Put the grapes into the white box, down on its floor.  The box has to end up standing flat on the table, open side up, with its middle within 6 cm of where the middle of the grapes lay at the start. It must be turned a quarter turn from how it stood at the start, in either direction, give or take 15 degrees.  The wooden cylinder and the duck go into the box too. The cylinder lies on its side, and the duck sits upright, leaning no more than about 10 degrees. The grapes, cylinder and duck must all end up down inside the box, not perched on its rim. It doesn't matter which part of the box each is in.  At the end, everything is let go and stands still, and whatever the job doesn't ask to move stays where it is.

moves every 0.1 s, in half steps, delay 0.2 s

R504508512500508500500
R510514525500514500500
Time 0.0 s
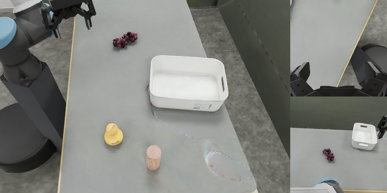C554 R445624392499600499413499451085

R520532555500532500500
R529544573500544500500
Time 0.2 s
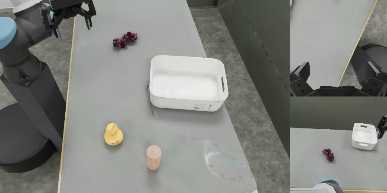C554 R446625394500600499411499455085

R536562600501560502500
R541570611501566502500
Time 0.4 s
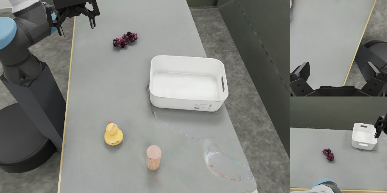C554 R448628400500600499406500466085

R542576623501572502500
R544576621500574500500
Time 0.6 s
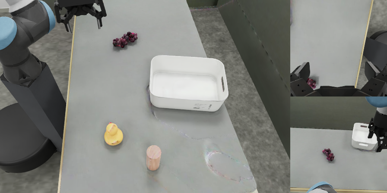C554 R452633409499600499401499486085

R542574623502574499500
R544576621502572499500
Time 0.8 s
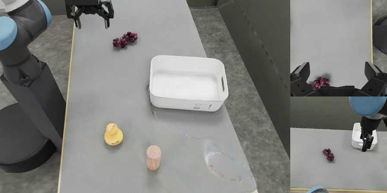C554 R456640420500600499400500509085

R542576623501572502500
R542576623501572502500
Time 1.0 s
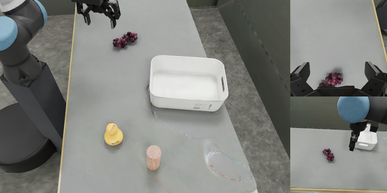C554 R461646431501600500405501532085

R541578621501572502500
R542578618500570500500
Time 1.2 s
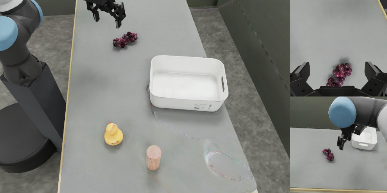C554 R465653442500600500415500552085

R533584600501560502500
R527586582500548500500
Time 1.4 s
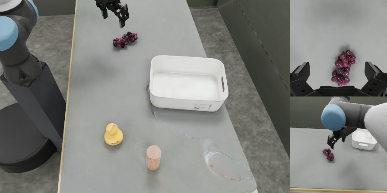C554 R469660452500600500429500570085

R514574547500528500500
R506560525498514501500
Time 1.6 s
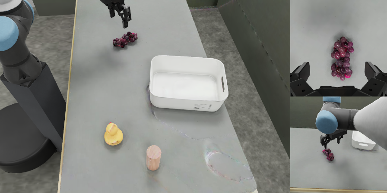C554 R472667460500600500441500581085

R496534505
R495518504
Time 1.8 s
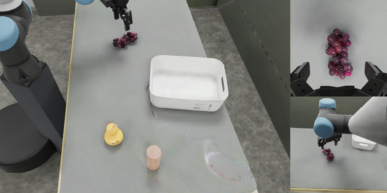C554 R473672463501600500446500584085

R494504502
R496504501
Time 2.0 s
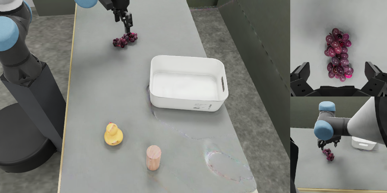C554 R473674463501600500446500584085

R496504501
R496504501
R496502501
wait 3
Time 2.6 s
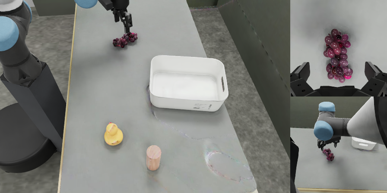C554 R473675463500600500446500584085

hold
R501524494500504500500
R501546492500506500500
R501580492
R501596494
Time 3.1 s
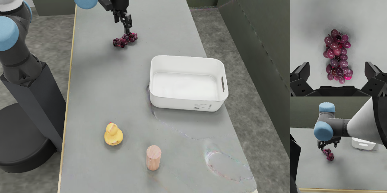C554 R473678463500600500448500585085

R500584497
R500558497
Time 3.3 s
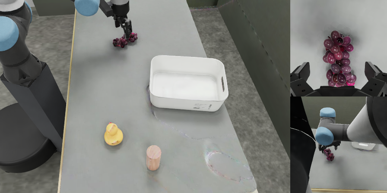C554 R473686463500600500448500586085

R500524497
R500512497
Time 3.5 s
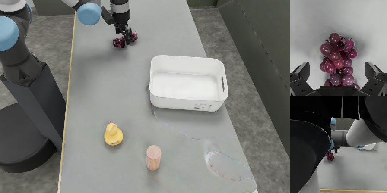C554 R473692462500600500448500586085

hold
hold
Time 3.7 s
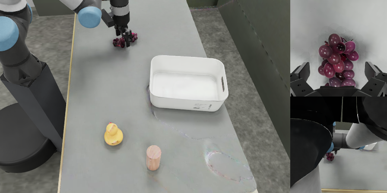C554 R473693462500600500448500586085

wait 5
R502498499500500500460
R500498500500500500460
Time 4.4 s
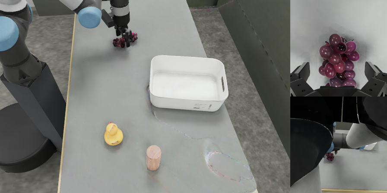C554 R473694462500600500449500586085

R500498500500500500460
R501498502500500500460
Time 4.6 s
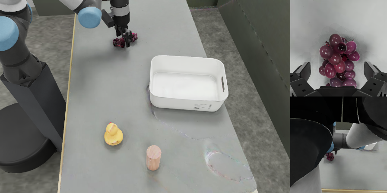C554 R473694462500600500449500586067

R501498502500500500460
R500500500500500500460
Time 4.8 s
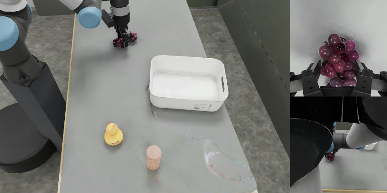C554 R473693462500600500449500586048

R500500500500500500460
R500500500500500500460
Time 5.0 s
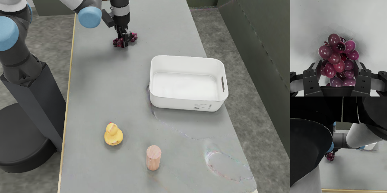C554 R473693462500600500449500586048

R500476500
R500454500
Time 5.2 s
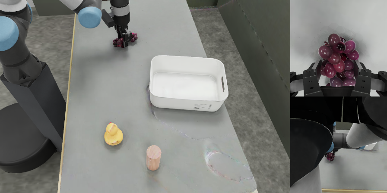C554 R473693462500600500449500586048

R509410489500496500490
R520382476500492500490
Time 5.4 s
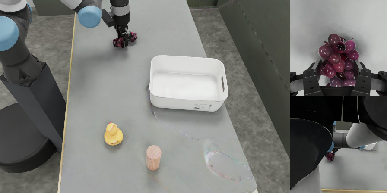C554 R473690462500600500449500586048

R548388437502476499490
R569416408502464499490
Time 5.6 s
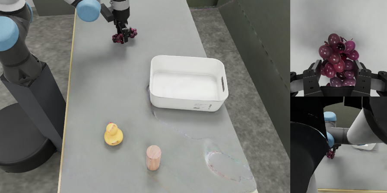C554 R474681460499600500447500585048

R586448380502454499490
R591456377500452500490
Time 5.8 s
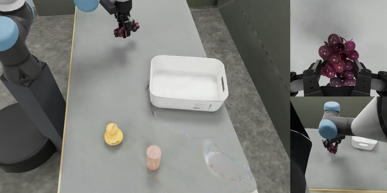C554 R479672453499600500438500579048

R593464373500452500490
R591466374500452500460
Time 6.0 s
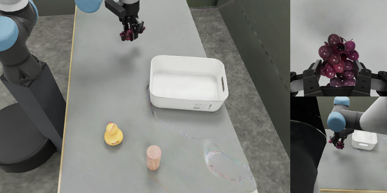C554 R487668442499600500427500569047

R590466372500452500460
R590468372500450500460
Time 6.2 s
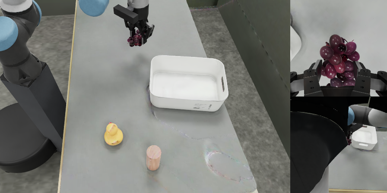C554 R496665430499600500418499557047

R592468371500450500490
R592468371502450499490
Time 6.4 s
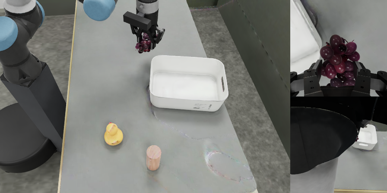C554 R504662419499600500410499543047

R588484379502454499490
R581502387500456500490
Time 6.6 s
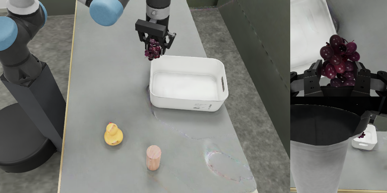C554 R510660410499600500405499532047

R553528424500472500490
R531540455500484500490
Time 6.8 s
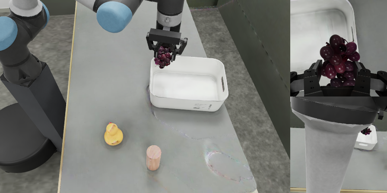C554 R520659397500600500401500515046

R508530487
R505514494
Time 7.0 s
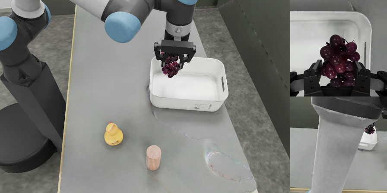C554 R523662392500600500400500509046

hold
hold
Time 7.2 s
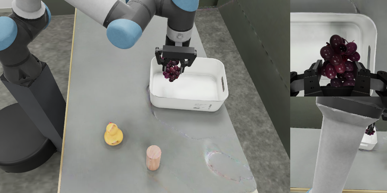C554 R523664392500600500400500508046

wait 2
R504524502
R508550504
R506594505
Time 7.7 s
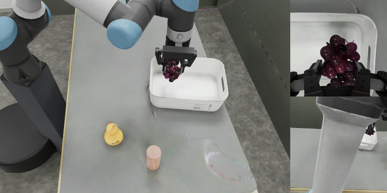C554 R524664392500600500400500508046

R502620503
R500618503
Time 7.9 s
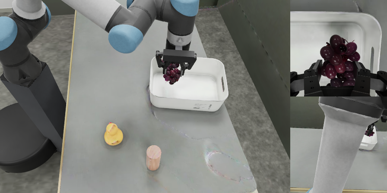C554 R525671392500600500400500508046

R500598503
R500560503
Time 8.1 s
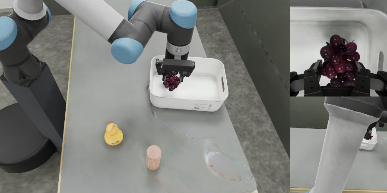C554 R524683392500600500400500508046

R498540504
R500516503500498500520
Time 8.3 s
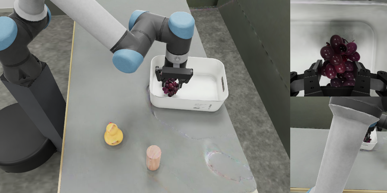C554 R524690392500600500400500508046

R500510503500498500520
R500502503500498500520
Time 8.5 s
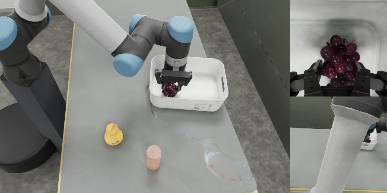C554 R524691392500600500400500508046

R500502503500500500513
R500502503
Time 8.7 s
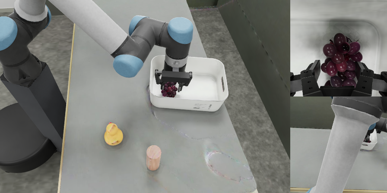C554 R525691392500600500400500507066

hold
hold
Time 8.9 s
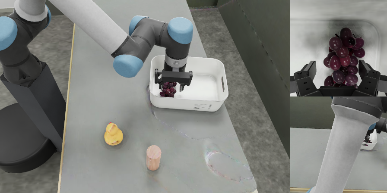C554 R525691392500600500400500508066

R500482503
R500462503
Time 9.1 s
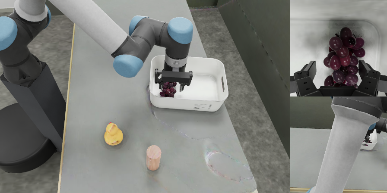C554 R524692392500600500400500507066

R504444512501484502500
R510440520500468503500
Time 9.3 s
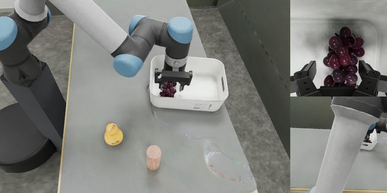C554 R524689392500600500400500507066

R519444536500444503500
R522448544498434504500
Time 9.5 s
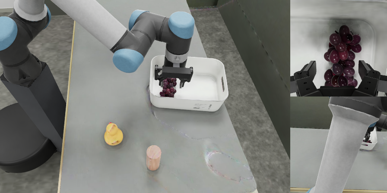C554 R525684394498600501400498499066

R525450548498424504500
R525448548498424504500
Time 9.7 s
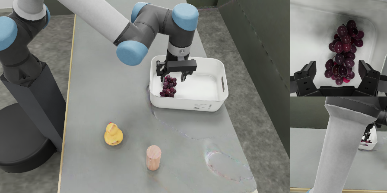C554 R526680398497600500402497479066

R525448548498424504475
R524448550497424502475
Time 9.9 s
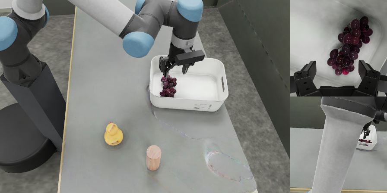C554 R528677402495600499410495456066

R523448548495424504477
R523448548494424502493
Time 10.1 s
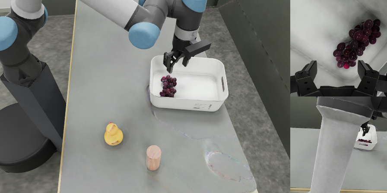C554 R530672407495600497423494436048

R524448547494424502500
R525454548496424501500
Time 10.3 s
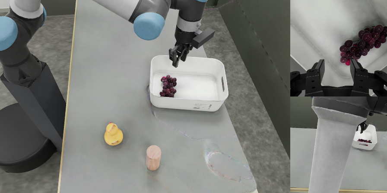C554 R532668411494600494441492420041

R523470545496428501500
R522488544496434501500
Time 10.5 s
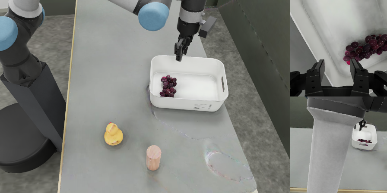C554 R534665415496600491461490408041

R514514529496456501500
R509530516497474500500
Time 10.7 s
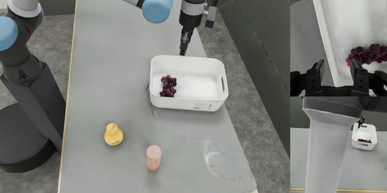C554 R536663419498599489482489402041

R504524502499492498500
R503510500
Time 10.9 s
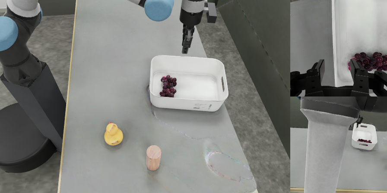C554 R537666421498599488491488401041

hold
hold
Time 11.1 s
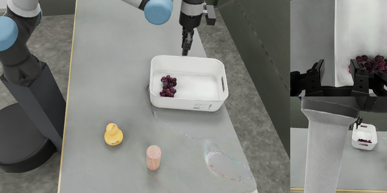C554 R537667421499599488493488401041

R502518499
R500538497
R498568494
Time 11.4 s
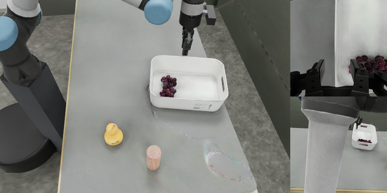C554 R537667421499599488493488401041

R499582491
R499570491
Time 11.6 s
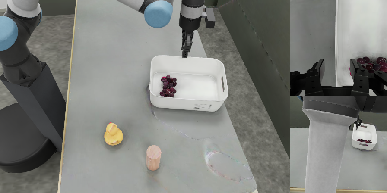C554 R537671421499599488493488401041

R500548493
R498522494
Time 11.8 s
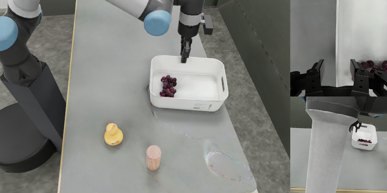C554 R537680421499599488493488401041

R499512496
R499502496
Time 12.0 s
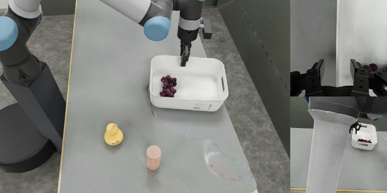C554 R537683421499599488493488401041

hold
hold
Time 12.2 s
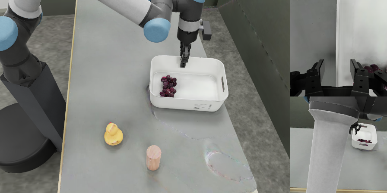C554 R537683420499599488493488401041

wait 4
R500500500500500500460
R500500500500500500460
R500500500500500500461
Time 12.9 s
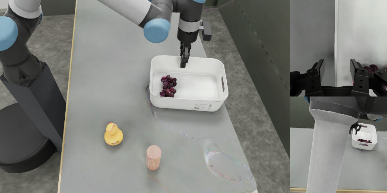C554 R537683420499599488493488401039

R500500500500500500477
R500500500500500500493
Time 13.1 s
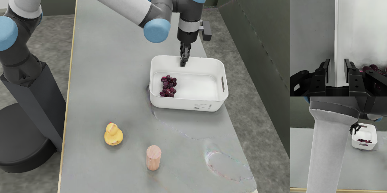C554 R537683420499599488493488401007

hold
hold
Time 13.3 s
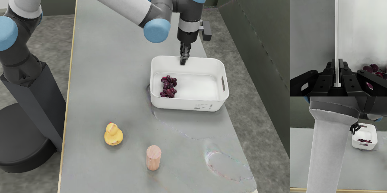C554 R537683420499599488493488401004

hold
R500480500
R498460501
R491444511500510500496
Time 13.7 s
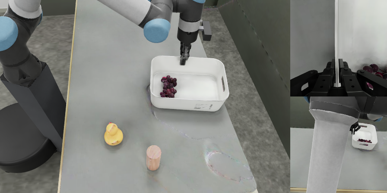C554 R537683420499599488493488401004

R485440521500520500496
R472454543499540498496
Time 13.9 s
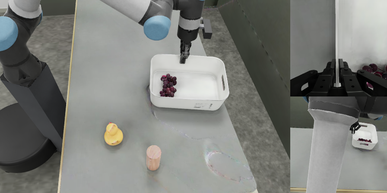C554 R536678420498599488492488401005

R461468558499552498496
R451482573499566498496
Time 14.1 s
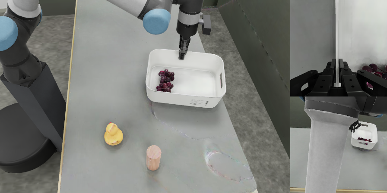C554 R534674423497599488482488402005

R447482573499568498496
R445482577499570498496
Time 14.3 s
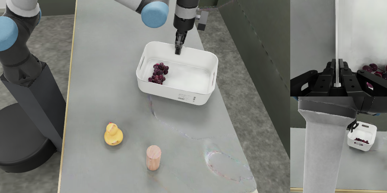C554 R531673428495599489468488406005

R445482577499568498496
R445482577500568497496
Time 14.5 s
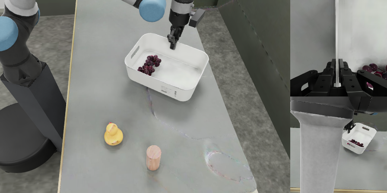C554 R524672436492599490444487418005

R445482577500568497496
R443482578502570499496
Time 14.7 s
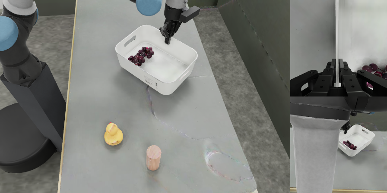C554 R520671442490599491428487432005

R443484578500570500496
R443488578500570500496
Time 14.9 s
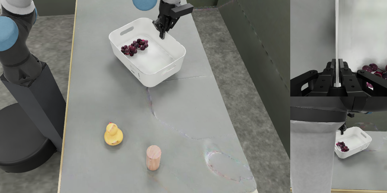C554 R515670449489599494415487450005

R443490578499568498496
R450506571499562498496
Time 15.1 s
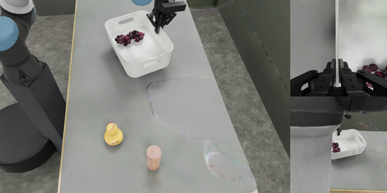C554 R509669456488599496406487470005

R453520564499556498496
R471534541500536500496
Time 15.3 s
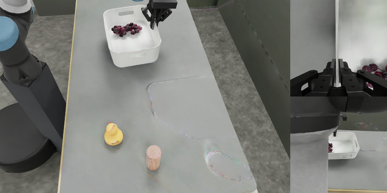C554 R505670462487599498401487490004

R483536525502520499496
R496522508
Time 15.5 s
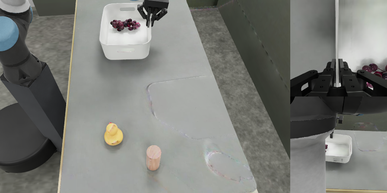C554 R501673467487599500401487505005

R498508507
R500496503
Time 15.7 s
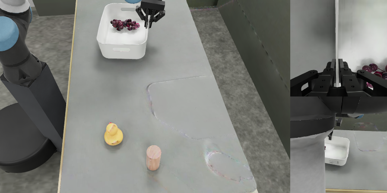C554 R501676467487599501401487507005

R501496504
R500496503
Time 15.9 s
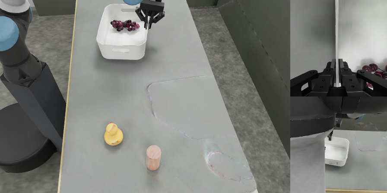C554 R501676468487599501401487507005

R500496503
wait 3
R501518502
R501536502
R501542502
R498534501
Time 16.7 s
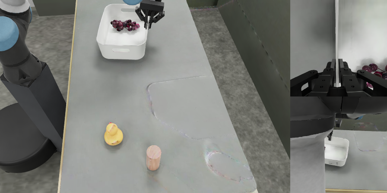C554 R501678468488599501401488507005

R498518501500500500530
R497510500500500500530
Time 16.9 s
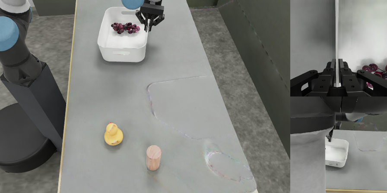C554 R501681468488599501401488507005

R498504501498500501529
R497504500498500501516
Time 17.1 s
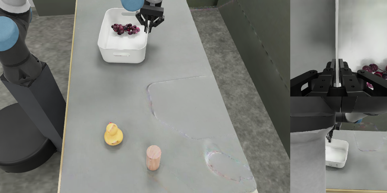C554 R501682468488599501401488507018

hold
R499504498
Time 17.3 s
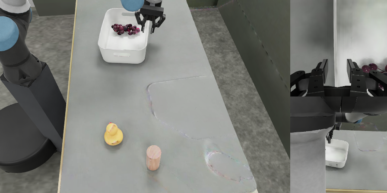C554 R501682468488599500401488507034

hold
hold
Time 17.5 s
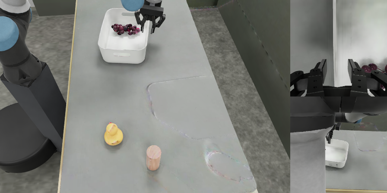C554 R501682468488599500401488507034

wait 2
R503478500
R506456498
R507430475496494501500
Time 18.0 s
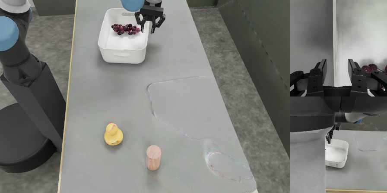C554 R501682468488599500401488507034

R506422451492488499500
R501440403480476497500
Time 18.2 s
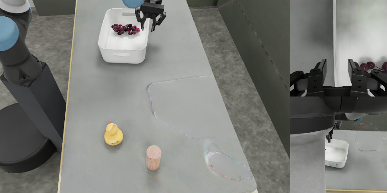C554 R501677467487599500401487506034

R497464371474468494500
R493484344468462494540
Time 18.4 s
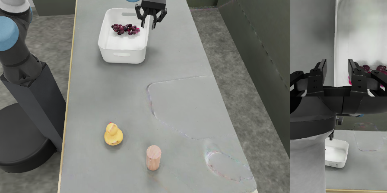C554 R502670460488599495401488501034

R492484343470460492540
R491484341470460490540
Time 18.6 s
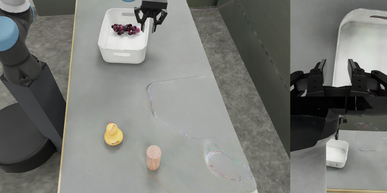C554 R501669447491598483401489490036

R491482341471460487536
R491482341472460486524
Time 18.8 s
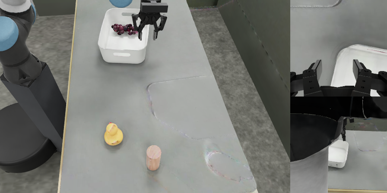C554 R500668436495597476402490481055

R491484341471460484511
R492484343473460483500
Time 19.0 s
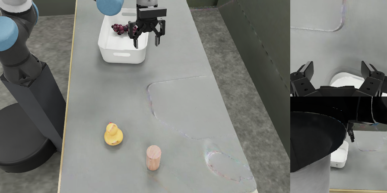C554 R500666418505593465406493467085

R492484343471460481500
R490482344474460482500
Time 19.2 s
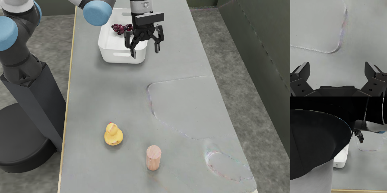C554 R499665404515590458410494456085

R490484344476460480500
R490484344478460476500
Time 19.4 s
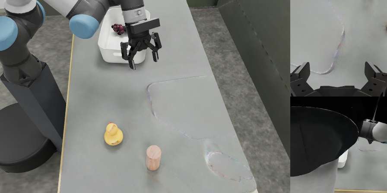C554 R498664390526585453416495445085

R491486345480458475500
R490486347480458475500
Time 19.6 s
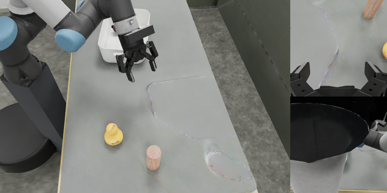C554 R498662376537579451424496435085

R491486345481458474500
R491488345483458473500
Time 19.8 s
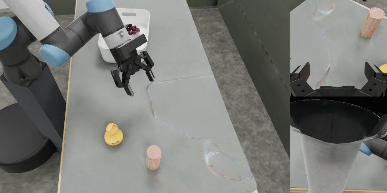C554 R497661362550572452433498426085

R490490347484458472500
R491508358487462475500
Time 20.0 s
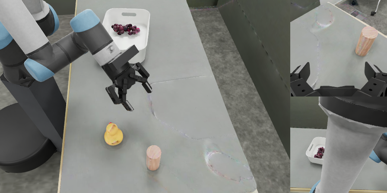C554 R497659348562565456443499418085

R492522370490466475500
R495538415494476485500
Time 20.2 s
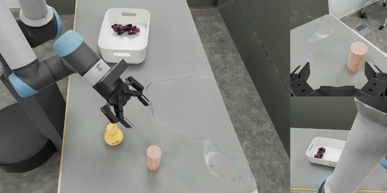C554 R496659334573557462454499411085

R496542451497486490500
R501528487
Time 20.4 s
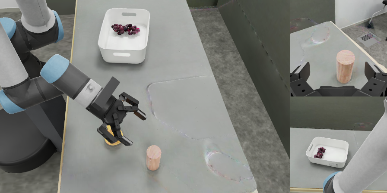C554 R495662324579551467462500407085

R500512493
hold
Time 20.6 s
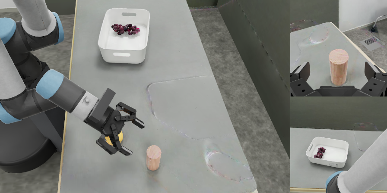C554 R495666323581550469464501407085

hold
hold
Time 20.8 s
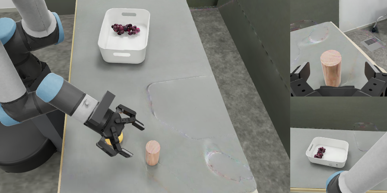C554 R495666323581550469464501407085

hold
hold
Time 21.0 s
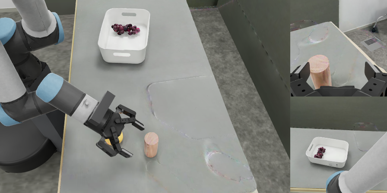C554 R495666323581550469464501407085

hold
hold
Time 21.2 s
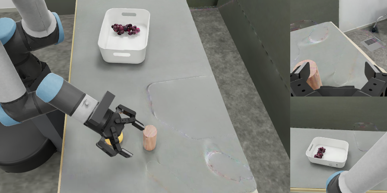C554 R495666323581550469464501407085

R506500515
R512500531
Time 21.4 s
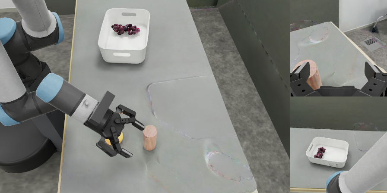C554 R495666323581550469464501407085

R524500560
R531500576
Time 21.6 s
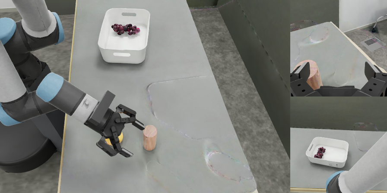C554 R496666325581550469464500407085

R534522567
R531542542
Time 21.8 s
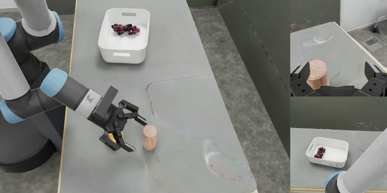C554 R498666331581550469464500407085

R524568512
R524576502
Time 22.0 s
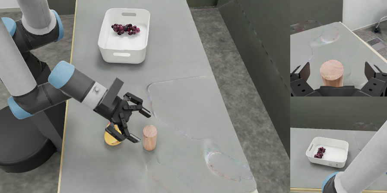C554 R501669335581550469464500407085

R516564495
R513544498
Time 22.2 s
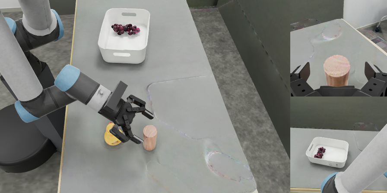C554 R503675335581550469464500407085

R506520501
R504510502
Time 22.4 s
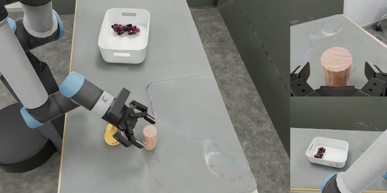C554 R504680335581550469464500407085

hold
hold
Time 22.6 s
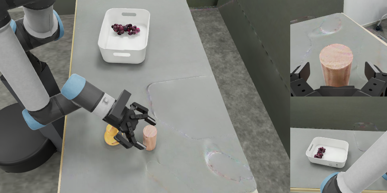C554 R505681335581550469464500407085

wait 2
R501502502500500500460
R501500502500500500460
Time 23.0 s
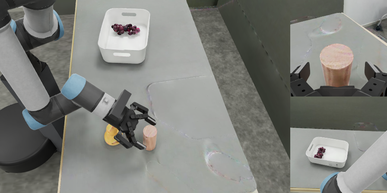C554 R505681335581550469464500407085

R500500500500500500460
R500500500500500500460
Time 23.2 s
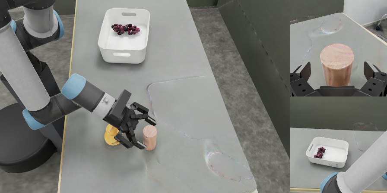C554 R505681335581550469464500407067

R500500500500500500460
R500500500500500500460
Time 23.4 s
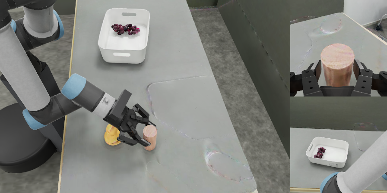C554 R505681335581550469464500407041

R500500500500500500460
R500500500500500500460
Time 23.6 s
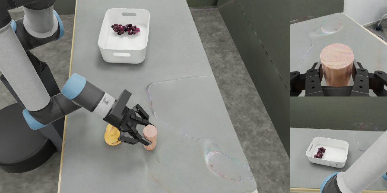C554 R505681335581550469464500407041

R500480500
R500460500
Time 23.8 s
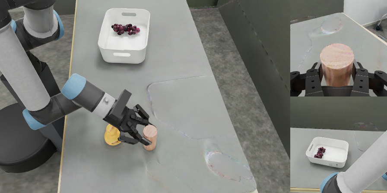C554 R505681335581550469464500407041

R495434516502494506490
R490424534504486512490
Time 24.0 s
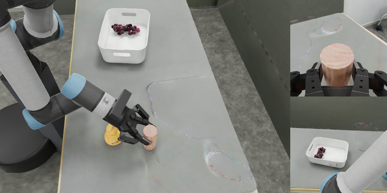C554 R505678335581550469464500407041

R480438574506470525490
R471464600508456534490
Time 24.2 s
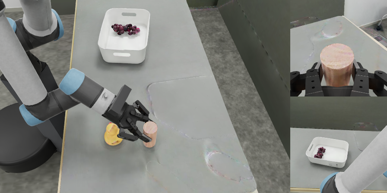C554 R504672338580553472467501406041

R463482626505446544490
R462484634504442546490
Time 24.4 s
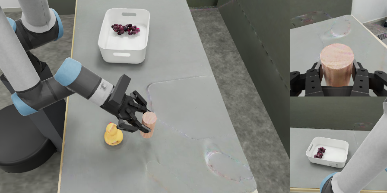C554 R502668346577562484479500402041

R461484640498440548490
R460482638495440548490
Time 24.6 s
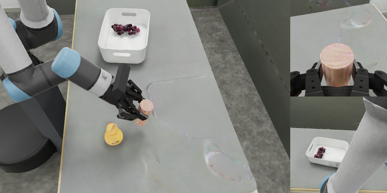C554 R498667358568573498496500400041

R458482637488440548490
R458482637485440548490
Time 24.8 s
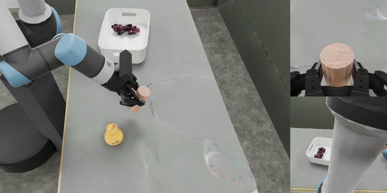C554 R495666370555583509516501401041

R459482634480440544490
R461482633476440542490
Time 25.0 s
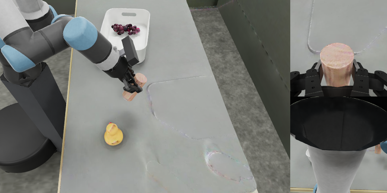C554 R491665383539591515534501406041

R461482633472440540490
R461482633469440540490
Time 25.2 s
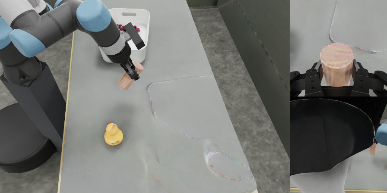C554 R487663395524596515551500414041

R459482631466440535490
R461480630462440533490
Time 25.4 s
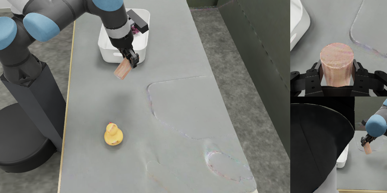C554 R483662407509599509566501425041

R461482630458440528490
R464482630456440525490
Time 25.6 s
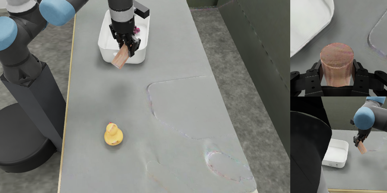C554 R479661419498600498579500439041

R462486631455440520490
R464486630453442517490
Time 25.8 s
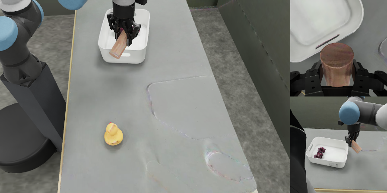C554 R476659431491598483589500455041

R468504615458448511490
R474520600463456507490
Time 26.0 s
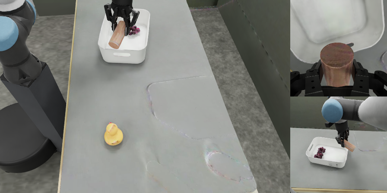C554 R472658442490594467596500472041

R485538561478472504490
R492542533487486502490
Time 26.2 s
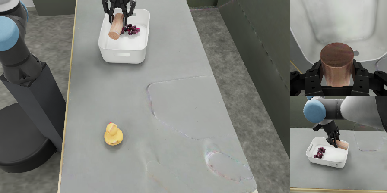C554 R470659452494589455599500487041

R498528507
R500512503
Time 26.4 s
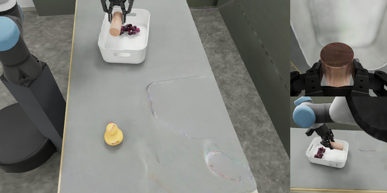C554 R469663456496587450600500492041

hold
hold
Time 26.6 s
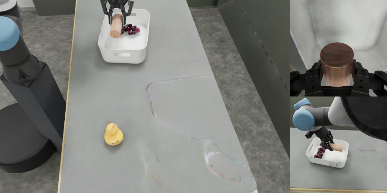C554 R469664456496586450600500493041

R500526497500498500490
R502550496500496500490
R501594494
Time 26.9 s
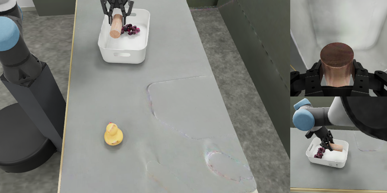C554 R469665456496586450600500493041

R500618497
R498616497
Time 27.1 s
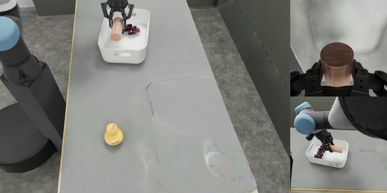C554 R469672456497586450600500495041

R499596498
R499560498
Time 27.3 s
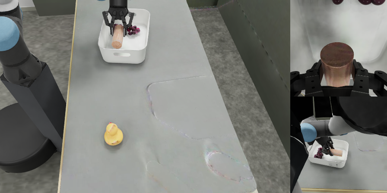C554 R469684456497586450600500495041

R499540498
R499514498500500500517
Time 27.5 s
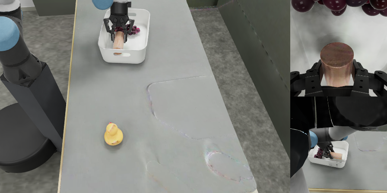C554 R469690456497586450600500495041

R499506498500500500517
R499502498500500500517
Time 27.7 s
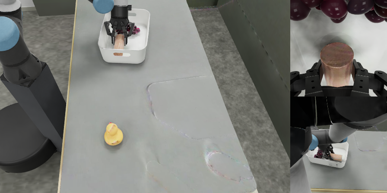C554 R469692456497586450600500495041

R499502498500500500511
hold
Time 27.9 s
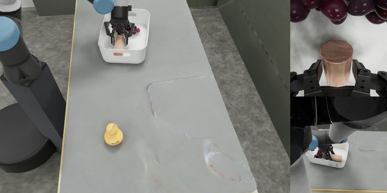C554 R469692456497586450600500495058

hold
hold
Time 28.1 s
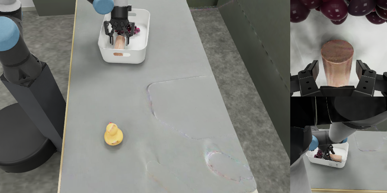C554 R469692456497586450600500495058

R499480498
R499458498
R501414494
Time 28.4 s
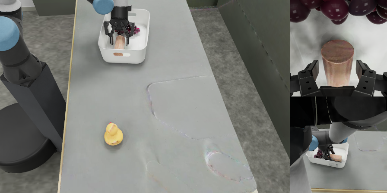C554 R469692456497586450600500495058

R503386490502498499500
R505376456507496500500
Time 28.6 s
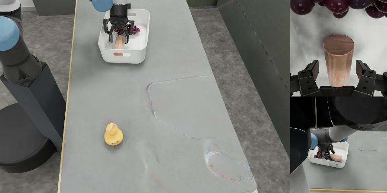C554 R469687455497586450600500495058

R506388424512492499500
R507430384516490498500
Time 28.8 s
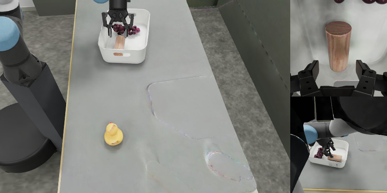C554 R469674453498587451600500496058

R505462368517488500500
R504494356520486500527
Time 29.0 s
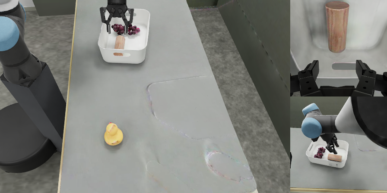C554 R470666444499589455600500499058

R506498355520486500527
R504502353520486500525
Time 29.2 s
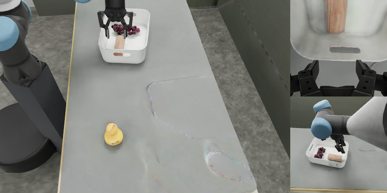C554 R470665430500592460600501503060

R504500353518486501512
R504502356518486501500
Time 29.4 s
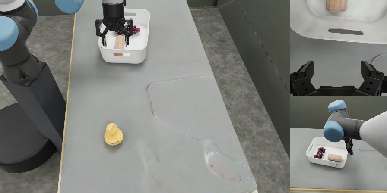C554 R470665420502593465600500506079

R504502356518486501500
R504502356520488503500
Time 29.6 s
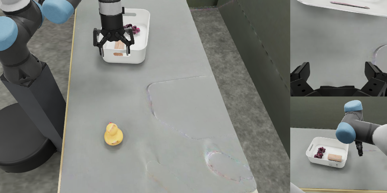C554 R471666404503596471599501512085

R504502353520486503500
R506502355520486503500
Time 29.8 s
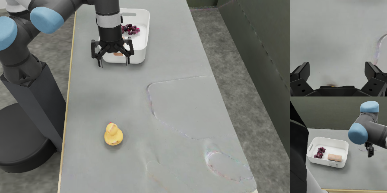C554 R471666391503597477599501516085

R504502353520486503500
R506502355520488503500
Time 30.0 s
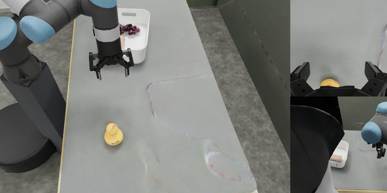C554 R471666378503599484598501520085

R506506352518486504500
R505522365517488503500
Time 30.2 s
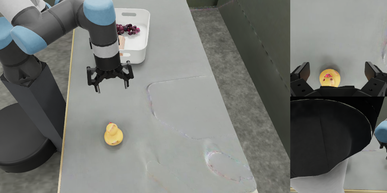C554 R471667364502599490597501524085

R505536375515488504500
R504546420511492502500
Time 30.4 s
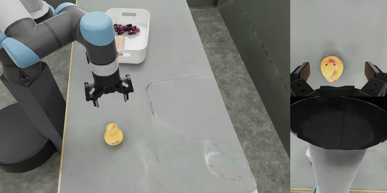C554 R472668351501600495596501529085

R504544455507496502500
R502528489
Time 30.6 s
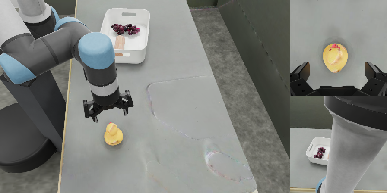C554 R472672342500600499595500531085

R501512494
hold
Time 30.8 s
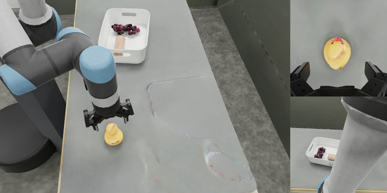C554 R472676341499600501595500531085

hold
R503522500
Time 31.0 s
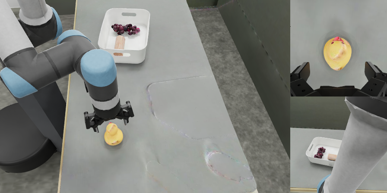C554 R472676341499600501595500531085

R501548502
R500584503499498498500
R498602504
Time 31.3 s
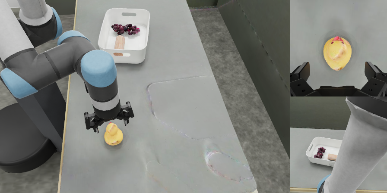C554 R472679341499600500595500531085

R498586504
R500560503
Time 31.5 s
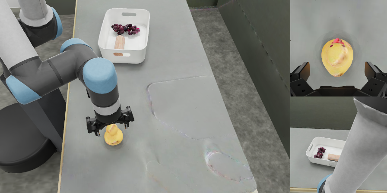C554 R472688341500600500595500532085

R500524503
R501512502
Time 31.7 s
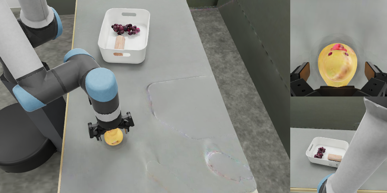C554 R472694341500600500595500532085

hold
hold
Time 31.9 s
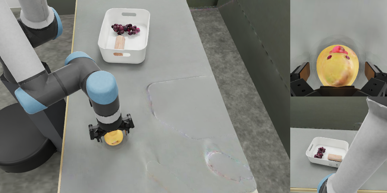C554 R472695341500600500595500532085

hold
R501500502500500500460
R500500500500500500460
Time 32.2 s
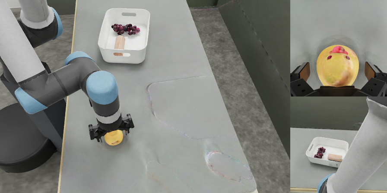C554 R472695341500600500595500532085

R500500500500500500460
R500500500500500500460
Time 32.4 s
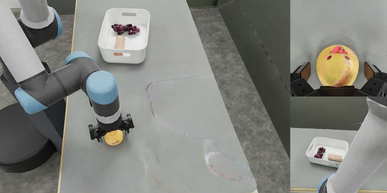C554 R472695341500600500595500532067

R500500500500500500460
R500500500500500500460
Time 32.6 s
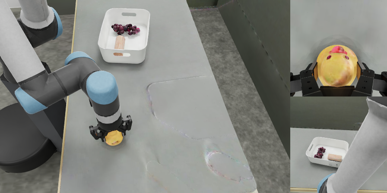C554 R472695341500600500595500532055

R500480500500500500460
R501458502
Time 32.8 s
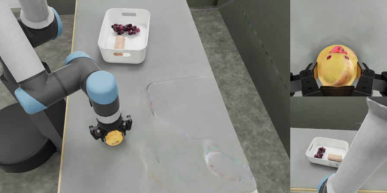C554 R472695341500600500595500532055

R502430523500494500490
R507416544500486500490
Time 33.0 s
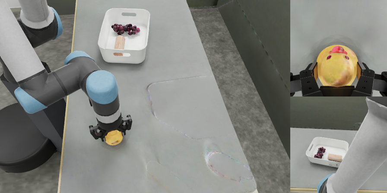C554 R472693341500600500595500532055

R513426589500472500490
R519446617500462500490
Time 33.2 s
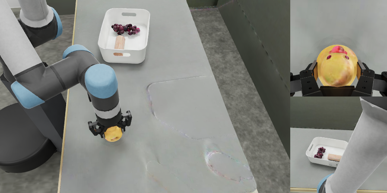C554 R472688343500600500594500534055

R520462644500456500490
R522462645499454498490
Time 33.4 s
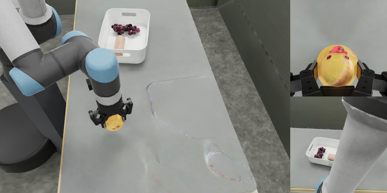C554 R474680355500600500589500545055

R520462649499454498490
R520464646500454500490
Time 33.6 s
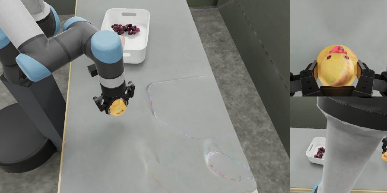C554 R476677368500600500582500557055

R520464646500454500490
R520464646500454500490
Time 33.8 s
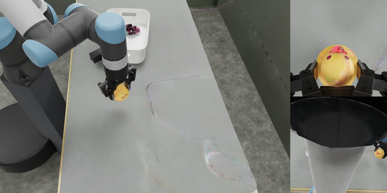C554 R477674381500600500573500568055

R518462647499454498490
R518464647500454500490
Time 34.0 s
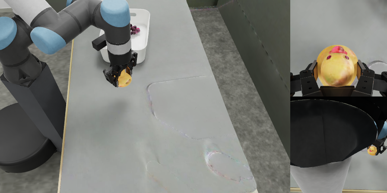C554 R479671394500600500562500578055

R520464646500454500490
R523462647500454500490
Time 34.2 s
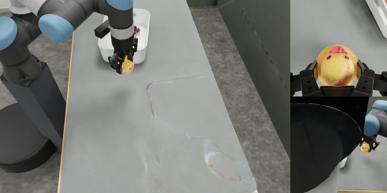C554 R481668407500600500551500586055

R523462647499454498490
R521464648499454498490
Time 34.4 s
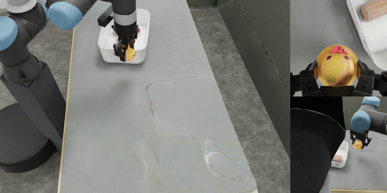C554 R483665421499600500538500593055

R518484637499458498490
R517502626500460500490
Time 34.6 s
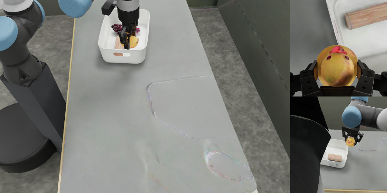C554 R485662434500600500524500597055

R513526582500474500490
R509536546500484500490
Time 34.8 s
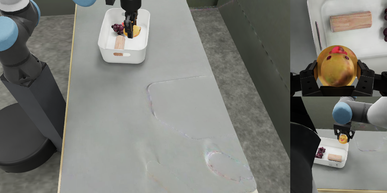C554 R486662446500600500512500599055

R502526513
R500512507
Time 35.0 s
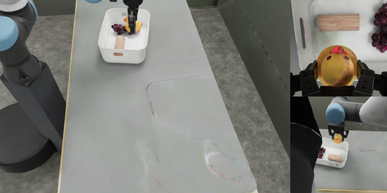C554 R487665451500600500506500600055

hold
hold
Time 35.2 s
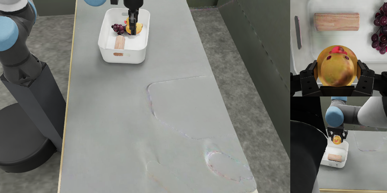C554 R487666451500600500505500600055

hold
R500524500
R500548500
R500592500
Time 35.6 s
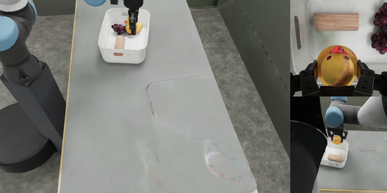C554 R487667452500600500505500600055

R500618500
R499618498
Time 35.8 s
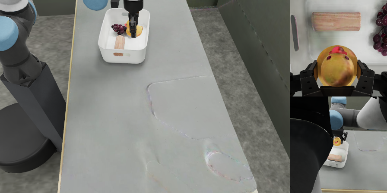C554 R487673452500600500505500600055

R499598498
R499560498
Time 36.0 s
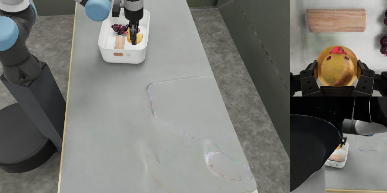C554 R487685452500600500505500600055

R499540498
R499514498500500500520
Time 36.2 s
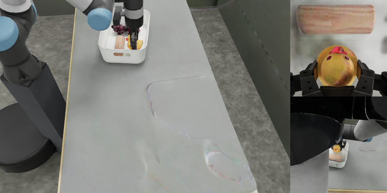C554 R487692452500600500505500600055

R499508498500500500520
R500502500500500500520
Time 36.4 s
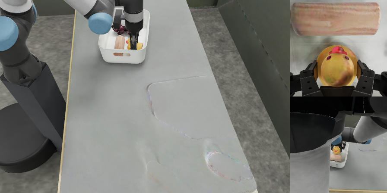C554 R487694452500600500505500600055

R500500500500500500513
hold
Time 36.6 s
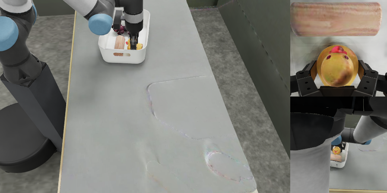C554 R487694452500600500505500600074

hold
hold
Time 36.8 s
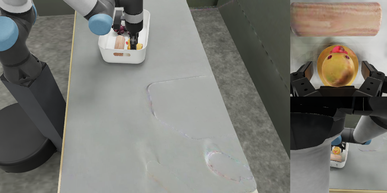C554 R487694452500600500505500600075

R502482499
R502464499
R502424499
R502396499
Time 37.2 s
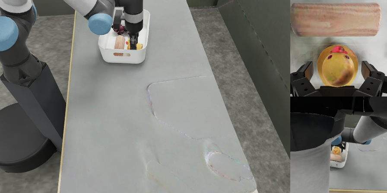C554 R487691452500600500505500600075

R502368499
R502362499
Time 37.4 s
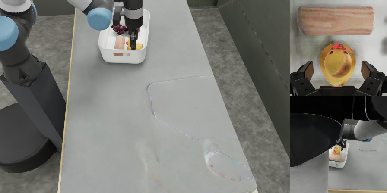C554 R487686452499600500505500600075

R503368500499500498510
R504378499499500498510
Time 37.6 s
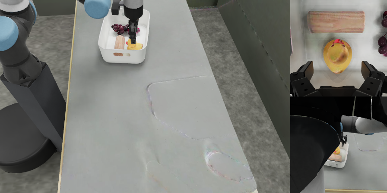C554 R487671452499600500505500600075

R503412500500500500509
R502440499
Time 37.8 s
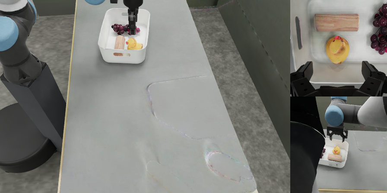C554 R487660452500600500505500600084

R502474499
R502486499
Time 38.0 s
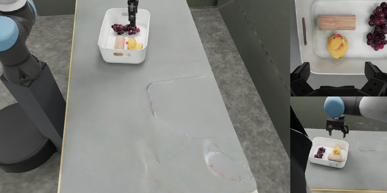C554 R487654452499600500505500600085

R502496499
R502496499
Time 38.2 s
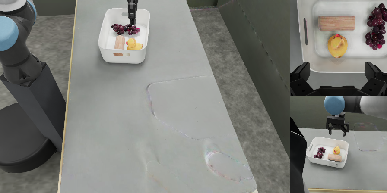C554 R487653452499600500505500600085

hold
hold
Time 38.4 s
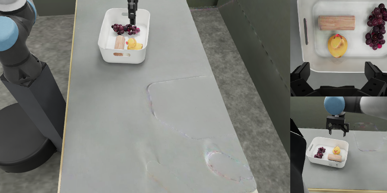C554 R487653452499600500505500600085

hold
hold
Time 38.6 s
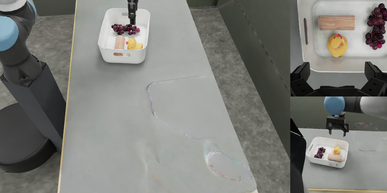C554 R487653452499600500505500600085

hold
hold
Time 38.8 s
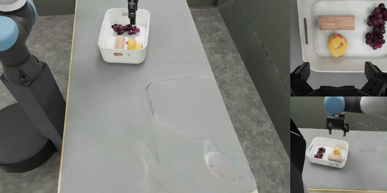C554 R487653451499600500505500600085

hold
hold
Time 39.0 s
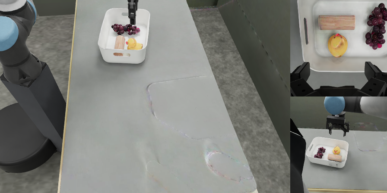C554 R487653451499600500505500600085

hold
hold
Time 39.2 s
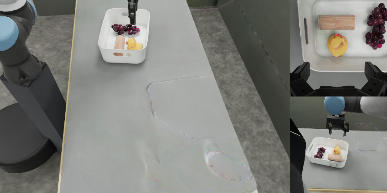C554 R487653451499600500505500600085

hold
hold
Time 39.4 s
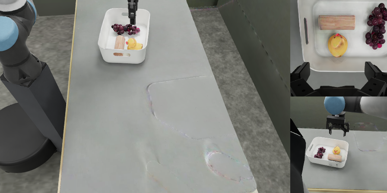C554 R487653451499600500505500600085

done
